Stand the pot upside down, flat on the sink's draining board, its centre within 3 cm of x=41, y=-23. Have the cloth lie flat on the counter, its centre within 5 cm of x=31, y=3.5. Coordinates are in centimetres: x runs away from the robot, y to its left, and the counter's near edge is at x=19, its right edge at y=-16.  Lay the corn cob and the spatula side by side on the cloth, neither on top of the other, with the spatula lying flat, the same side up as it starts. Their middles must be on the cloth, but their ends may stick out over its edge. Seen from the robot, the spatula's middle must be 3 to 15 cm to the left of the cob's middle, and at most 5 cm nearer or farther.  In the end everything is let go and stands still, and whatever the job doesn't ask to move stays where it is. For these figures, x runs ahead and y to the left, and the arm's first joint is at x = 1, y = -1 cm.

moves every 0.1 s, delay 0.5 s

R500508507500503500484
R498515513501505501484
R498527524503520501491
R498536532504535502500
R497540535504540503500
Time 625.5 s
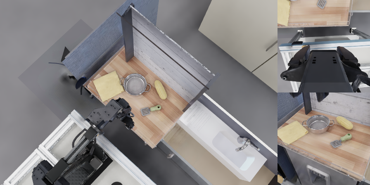C577 R483715278507599492427510567056

R497541535504542503500
R496541535505541502500
R496541534504542502500
R496541533504541503500
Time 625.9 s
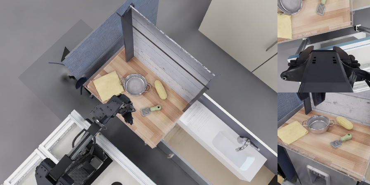C577 R484722285508600495448508585040

R496542532504541503500
R495540525503531502500
R495539519501520502500
R495531508499509502500
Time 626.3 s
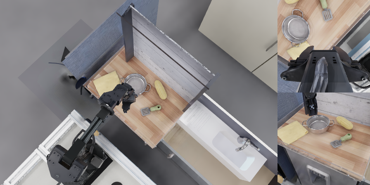C577 R485738300506600502514498599040

R496523500
R497511498
R497504499
R497501499
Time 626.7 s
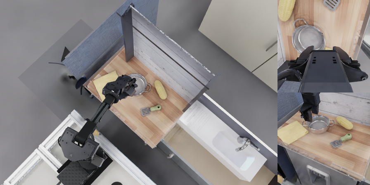C577 R485754313507600507564490576040

R497500499
R497500499
R497500499
R497500499
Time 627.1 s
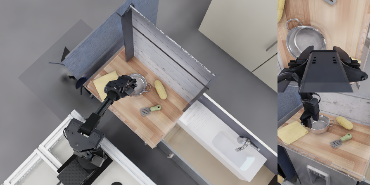C577 R485761315506600506568492573040

R497500499
R497500499
R497500499
R497500499
R497500499
R497500499
R497500499
R497500499
R497500499
R497500499
R497500499
R497500499
R497500499
R497500499
R497500499
R497500499
R497500499
R497500499
R497508499
R498517500
R498522499
R497523498
R498518498
R498513498
R498507498499500501460
R498503498499500501460
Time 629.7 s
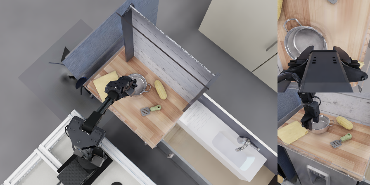C577 R485765315506600507568491573040

R498500499500499500475
R498500498500499500495
R498500497499499501495
R498500497499499501495
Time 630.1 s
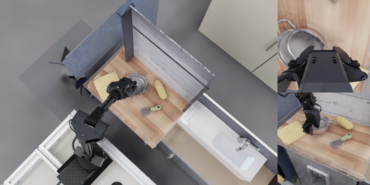C577 R485771315505600507568492573033

R497486497
R497472497
R498467498
R499466500
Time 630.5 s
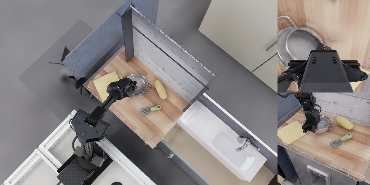C577 R485772316505600507569491572005

R499477503
R500489502
R499495501
R499495501
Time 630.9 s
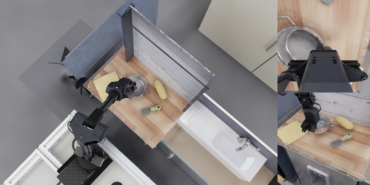C577 R484768313504600503569496572005

R499495501
R499495501
R499495501
R499496501
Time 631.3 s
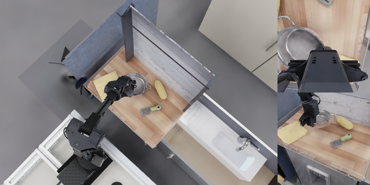C577 R484762313504600504569494572005

R499497501
hold
hold
hold
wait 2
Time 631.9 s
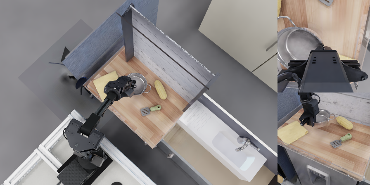C577 R484761313505600504569494572005

hold
R501489499
R502478497
R518477483501495499495
R533481468501490499495
R546491453500487500495
R550498446500483501495
R551502443500483501495
R550502443500483501495
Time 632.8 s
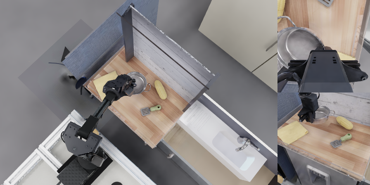C577 R484756313504600504564494576005

R550502443499483501495
R550503444500483501495
R549505443500483502495
R549506443499482502495
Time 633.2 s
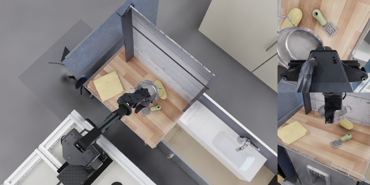C577 R501751297504600507537492593005

R553512453499482502495
R556517465500482502495
R555527491500484503495
R552534512500487503495
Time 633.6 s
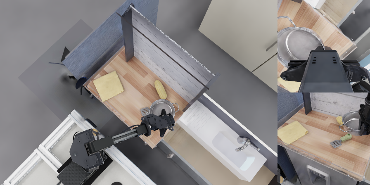C577 R520750276502600507502493600005

R544536520499492503495
R536534524499497503495
R524533519500499503495
R515535513
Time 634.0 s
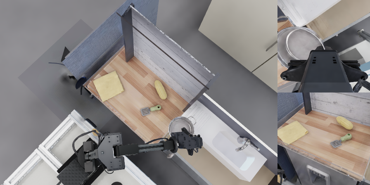C577 R543752262500600507472494596005

R506530505
R501523502
R499514500499501501523
R500507500499501500523
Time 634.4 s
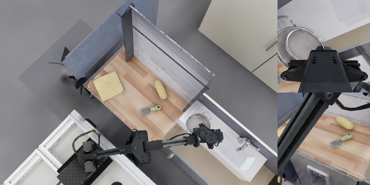C577 R561762269499600507462493592005

R500505500500501501516
R499505500
R499504499
R499505499
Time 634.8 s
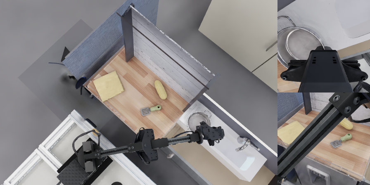C577 R563771271496600507462492592008

R499505499
R499505499
R499506499
R499506499
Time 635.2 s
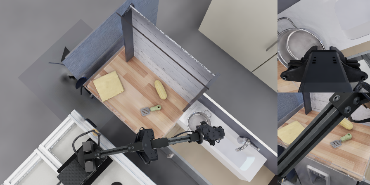C577 R564771271497600507462492592027

R499505499
R499505499
R499506499
R499505499
R499505499
R499505499
R499505499
R499506499
R499506499
R499505499
R499506499
R499506499
R499506499
R499506499
R499506499
R499504499
R499504499
R499504499
R499503499
R499504499
R499504499
R499504499
R499493499500501499500
R499481499500501497500
R496475497501514488500
R494471495503526479500
R489476493506529476500
R487483492507530475500
R483490491510527474500
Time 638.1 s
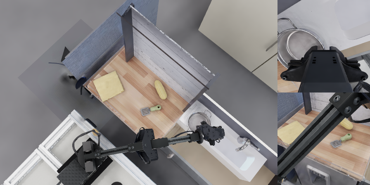C577 R564770271497600507462492592027

R482494491512524472500
R480497490518519472500
R481498489520513473500
R485500490514508485500
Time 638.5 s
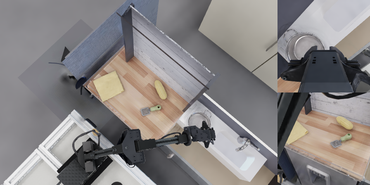C577 R562761270530595509497492600027

R484502494521500487500
R483503490532501483500
R482510486536498489500
R484516487537494496500
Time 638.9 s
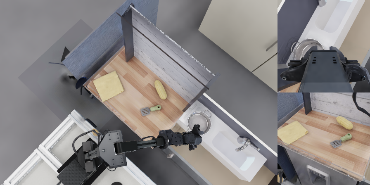C577 R556759267569572512521465591027

R487520490537490501500
R490521491537487503500
R494521494530486503500
R497519494525487503500
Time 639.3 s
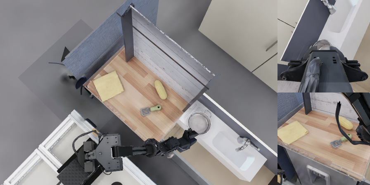C577 R551757267584542535508428569027

R497519497517490504500
R498520499509495504500
R498512499504498503500
R498506499
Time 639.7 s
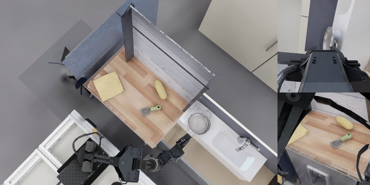C577 R545762266574514566499403522027

R499501498
R500501498
R500501498
R500501498
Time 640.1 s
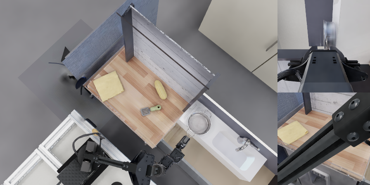C577 R545768266565502576501400502027

R499502498
R499502498
R499501498
R499501498
R499501498
R499501498
R499501498
R499501498
R499501498
R499501498
R499501498
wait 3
R504501509500502500500
R507501518500505500500
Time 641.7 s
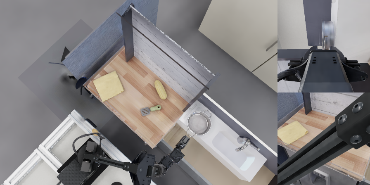C577 R545769266565502576501400501027

R509501520500503500500
R507501522
R504502511499499501473
R503501504499500500473
R502500502500501500487
R502500502
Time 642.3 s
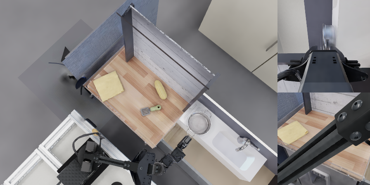C577 R547768268568500573501400499027

R501500503
R501500502
R501489503
R501478503
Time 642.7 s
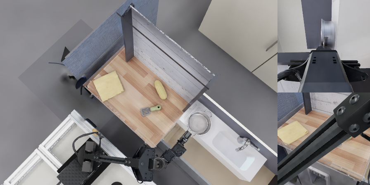C577 R548769271568501574502400500003

R501474503
R501471502
R500481502
R500490503
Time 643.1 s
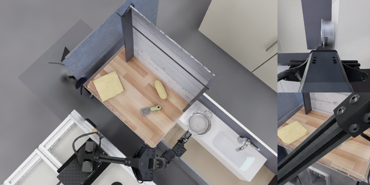C577 R548769271568501573502400500003

R500496503
R500496503
R500496502
R500496503
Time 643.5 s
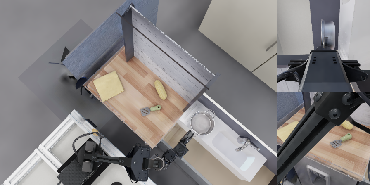C577 R549761271569501573502400499003

R500497503
R500497503
R500496503
R500496502
R500497503
R500497503
R500496503
R500496503
R500497503
R500497503
R500496503
R500496503
R500497503
R500497503
R500496503
R500496503
R500497503
R500497503
R500496503
R500495503496499496498
R500494503494499493498
R501492503486499484498
R501492503479498477498
R501493502472498470498
R501493502467499464498
R501495502466499462498
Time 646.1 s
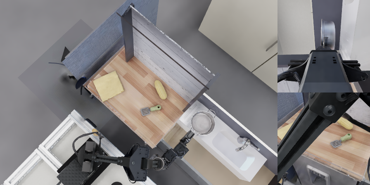C577 R549760271569501572501400501003

R502496502465498460498
R502497501465498460498
R502498501465498460498
R502501501465499460498
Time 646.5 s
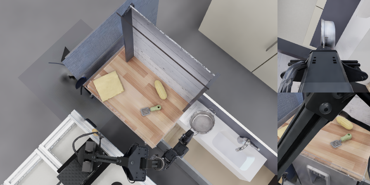C577 R549760271568502574465413534003

R502503501466499460498
R503505501466498460498
R502508502466498460498
R503510501467499460498
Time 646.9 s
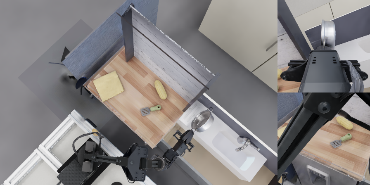C577 R548759272566502575428474564003

R502513501469498461498
R501515501472498465498
R502516500476499469498
R502516500482499477498
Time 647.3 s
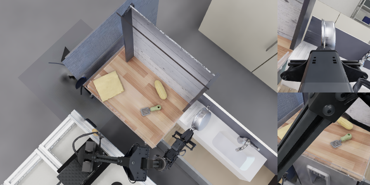C577 R549761273565501576435553555003

R501516500487499483498
R501514500493500490498
R501512500498500497498
R502507500
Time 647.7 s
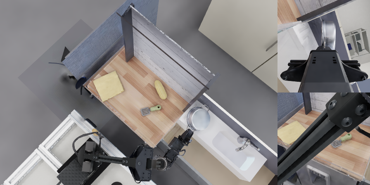C577 R549767273563501578477596518003

R502506499
R500505499500501500522
R500503499500501500522
R500502500499500500515
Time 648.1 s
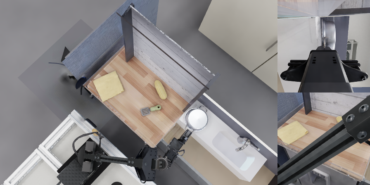C577 R549773273562500579497600502003

hold
hold
hold
hold
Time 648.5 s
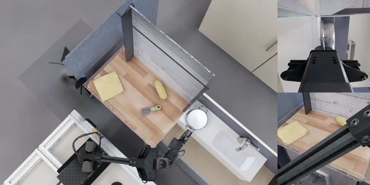C577 R550775273561499579498600503015

hold
hold
hold
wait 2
R494500492500503503500
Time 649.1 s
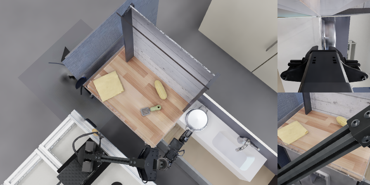C577 R549775273561499579498600503023

R487500483501506506500
R486484485500505503500
R489466491499503498500
R492455499499512508522
R493453504500521520522
R490457513505524526512
R486465523510524529500
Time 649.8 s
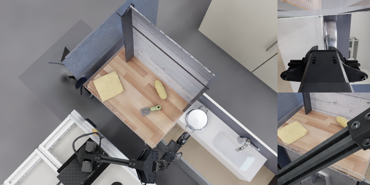C577 R547775270565501576494600503023

R481476528515522530500
R479479531518521529500
R478487532520520530500
R478492532520520530500
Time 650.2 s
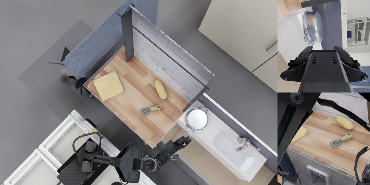C577 R544761266580518557474596506045

R479496530518521531500
R481495530517522531500
R480497528513523532500
R480501527509523533500
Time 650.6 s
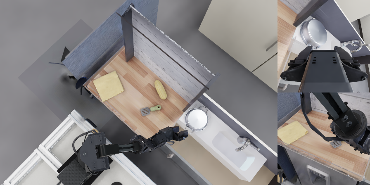C577 R538755273580549533441569541045

R479504526504523534500
R478508524499524535500
R477515523493518530500
R477518522489511526500
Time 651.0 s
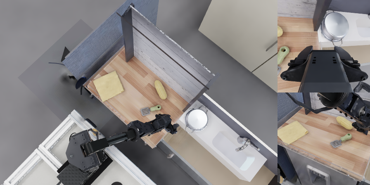C577 R529756282558579521440524576045

R479518518492502516500
R484516514496497507500
R490508508499498503500
R494504504
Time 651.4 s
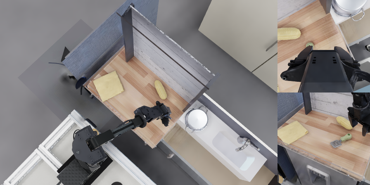C577 R520757290520598509468498595045

R497501502
R498501503
R498501503
R497501502
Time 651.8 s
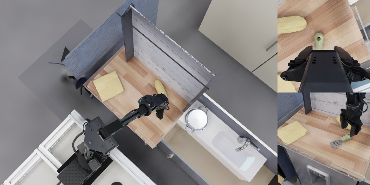C577 R514762296502600499472502596045

R497501502
R497501502
R497501502
R497501502
R498501502
R498500503
R498500503
R498501502
R498501501
R499501501
R499501501
R499501501
R499501501
R498501502
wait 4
R500510501
R500519500
R499526500
R498528499
R498522499
R498516499
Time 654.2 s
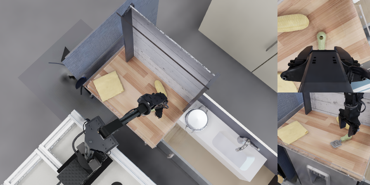C577 R513763297501600499472501596045

R499508500499500500462
R498503499499500500462
R499501499500499500477
R500500499500500500488
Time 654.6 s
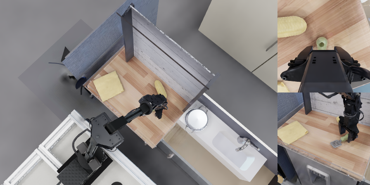C577 R514772297501600499472501596045

R499501499500500500488
R499501499500499500488
R499487499
R500472499
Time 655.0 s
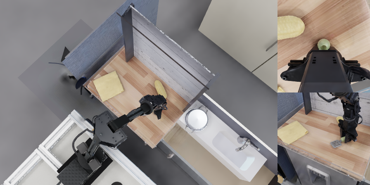C577 R514775297501600499472501596020

R500467499
R502467501
R503479502
R503490501
R501496500
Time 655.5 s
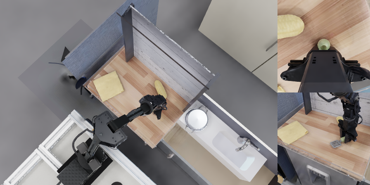C577 R513773297499600498472502596020

R501496500
R502496500
R501496500
R501496500
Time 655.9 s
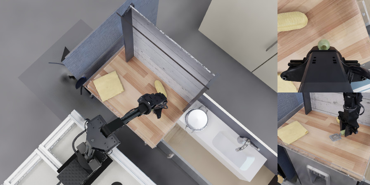C577 R512765296499600498472502596020

R502496500
R501496500
R501496500
R502496500
R501496500
R501496500
R502496500
R501496500
R501496500
R502496500
R501496500
R501496500
R502496500
R501496500
R501496500
R502496500
R501496500
R501496500
R493495506
R485495512
R468495523500497499490
R454495531500494499490
R446496536500491499490
R445496537501491499490
R445497536501491499490
R445498536500491500490
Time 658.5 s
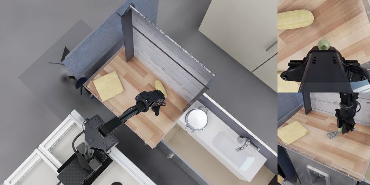C577 R509764300500600498473501596020

R448498535500491500490
R451498533500491499490
R459507526500493499490
R466515521500495500490
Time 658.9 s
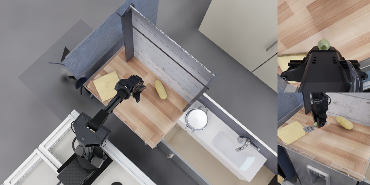C577 R488763314499600498467501594020

R481521512
R492525507
R498520502
R500515500
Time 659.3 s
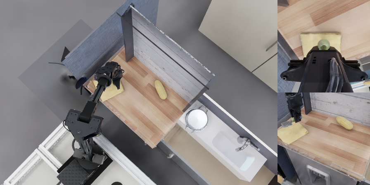C577 R468762327499600499459500591020

R500508500500500499514
R500503500500500499514
R501500500500499499511
hold
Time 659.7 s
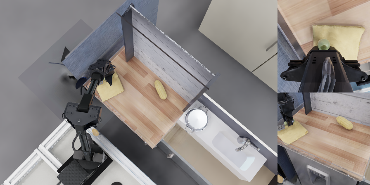C577 R461770331499600499456501590020

hold
hold
hold
hold
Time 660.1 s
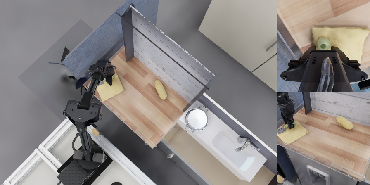C577 R461773332499600499457500590033

hold
hold
hold
hold
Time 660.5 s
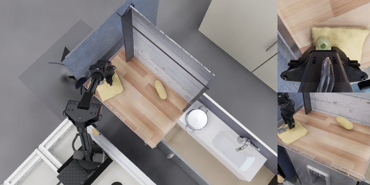C577 R461773332500600499457501590034

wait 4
R500489500
R500478500
R512466496501494498500
R524457493504488496500
R545469488508477492521
R562486481510468488521
R568497474509467487511
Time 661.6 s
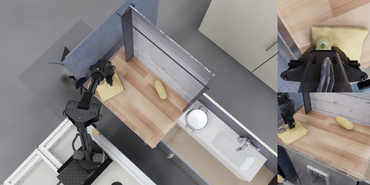C577 R461772331500600498456502590034

R568500473508467487500
R568500474509467487500
R567500472509468488500
R560501473507477491500
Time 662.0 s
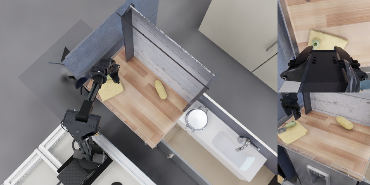C577 R472760329508599506431501572049

R554501475506485493500
R539502482503494497500
R528502488
R514500494
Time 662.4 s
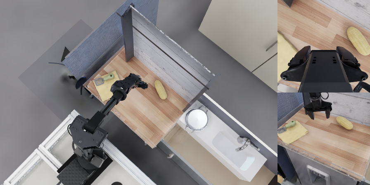C577 R498761321518595527403512520054

R505500497
R502500499
hold
hold
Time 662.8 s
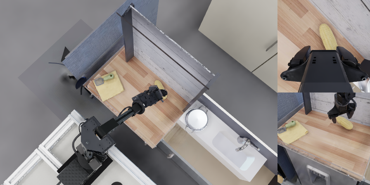C577 R515761313519591537402520500054

hold
hold
hold
hold
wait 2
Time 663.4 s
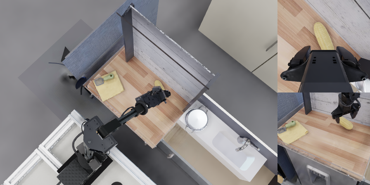C577 R517761312519591537402520501054

hold
R502510503
R503519507
R504526510
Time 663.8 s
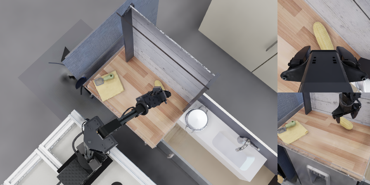C577 R518761312519591537402520501054

R505527512
R503521510
R501516507
R500507506500498499463
R499503504500498499463
R498500503501499499477
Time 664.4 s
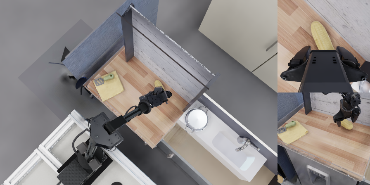C577 R520768314518591537402519502054

R498500503501500499487
R499500503500500499488
R499500503500500499488
R498492501
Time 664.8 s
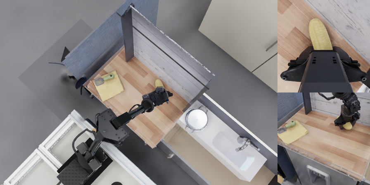C577 R521774315518592536402518502036

R497485500
R496477497
R496467496
R498471497
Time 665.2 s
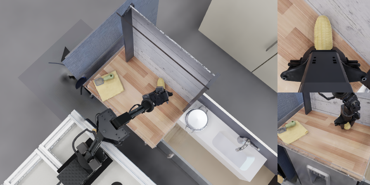C577 R521774315517591537402518501030

R498479497
R498489498
R499494500
R498498500
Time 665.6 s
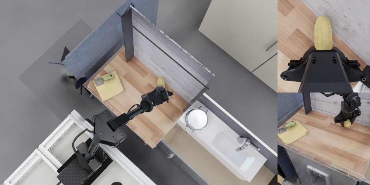C577 R520768315518591537402519501030

R498498500
R498498501
R499498501
R498498500
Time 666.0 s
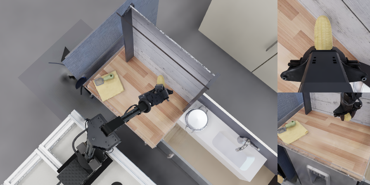C577 R520762315519591538402520501030

R499498500
R499498500
R499498500
R498498500
R498498500
R499498500
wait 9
R488500501
R476499502500501500490
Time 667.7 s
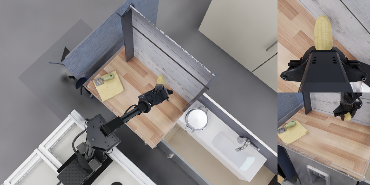C577 R520761314519591538402520501030

R455499504501516503490
R441497508503530504490
R457496508502516502490
R461496509502515502490
R469499505502519502490
R456500507502520503490
R464499506502518503490
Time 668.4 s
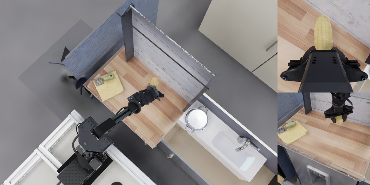C577 R508762313522592533404515524030

R453499506502522504490
R442499505503536507490
R439505506502526505490
R446510507501516503490
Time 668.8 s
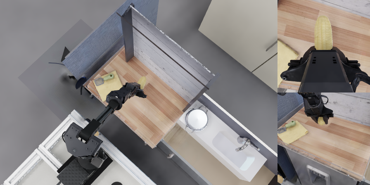C577 R493761315528592527416510554029

R466520504499506502490
R482529502498498500490
R493526501
R497521499
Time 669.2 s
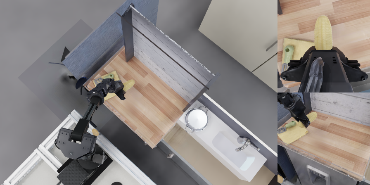C577 R475761316531593517449501586029

R498512499499499501514
R498506499499499501511
R498503500499499500507
R498503500
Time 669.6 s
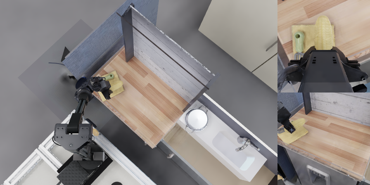C577 R463767317532594515459499591029

R498503500
R498503500
R500504501495499510500
R501505501491499519500
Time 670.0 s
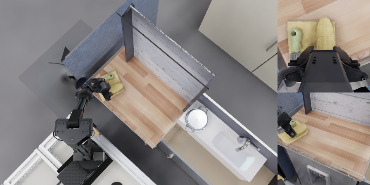C577 R463771317532594514459500591040

R507506503491502520500
R510507503491503519500
R507513502493503512500
R505517501497503505500
R501516500
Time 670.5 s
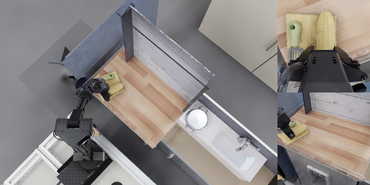C577 R461772316522597510454501589040

R500514501
R500512501
R500511500
R500510499
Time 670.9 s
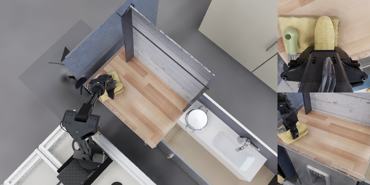C577 R464774317502600500457501590040

R500509500
R500509500
R500510499
R500510499
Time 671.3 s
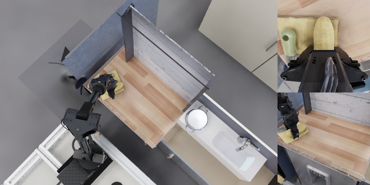C577 R464775318501600501457500590040

R500509499
R504508497
R509508495
R518508491
R526508487
R534508482
R537509478497503500500
R537508476497503501500
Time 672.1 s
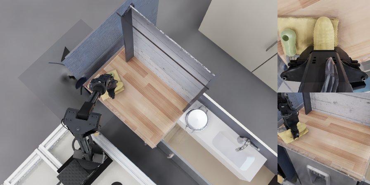C577 R464775318501600501457499590040

R536509475497503501500
R535509475497503501500
R534509475497503501500
R531509477497503502500
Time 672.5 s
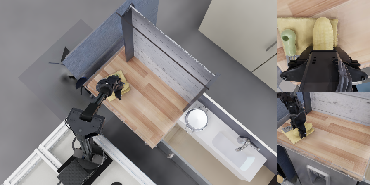C577 R472775317501600503455498589040

R528509479497503502500
R521509483498503502500
R514509487498503502500
R507509491497502502500
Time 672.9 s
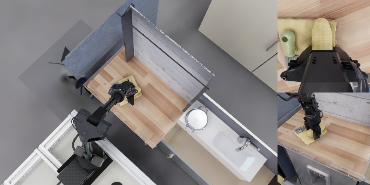C577 R486775311502600503455498589040

R503509494497501502500
R502509494498501502500
R502509494498501502500
R501508494498501502500
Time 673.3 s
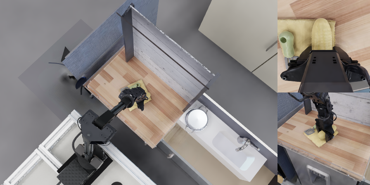C577 R495775306503600503456499590040

R501508494497501502500
R501508494497501502500
R501508495
R500503498
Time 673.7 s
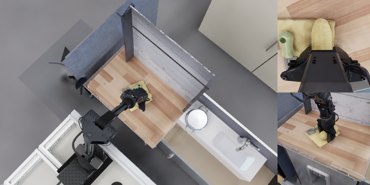C577 R496775305503600503457499590040

R498497501
R498483501498500501506
R499470502499500501506
R498454504
R496443505
R480449506503499498510
R464459508503499498510
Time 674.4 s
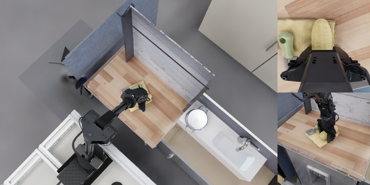C577 R496775305501600501457500590040

R464473507502497499506
R473483505502496499500
R486494502
R494498502
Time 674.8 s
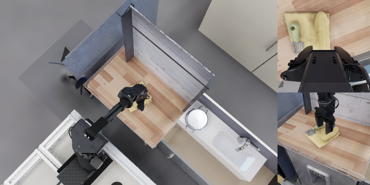C577 R493758303498600496459502591048

hold
hold
hold
hold
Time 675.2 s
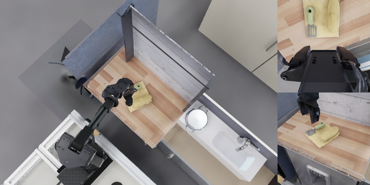C577 R482747306500600500458500591055

hold
hold
hold
hold
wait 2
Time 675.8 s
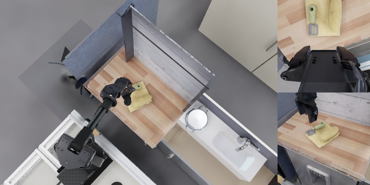C577 R481747306500600500457500590055

hold
hold
hold
hold
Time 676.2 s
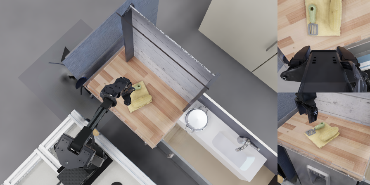C577 R481747306500600500457500590055

done
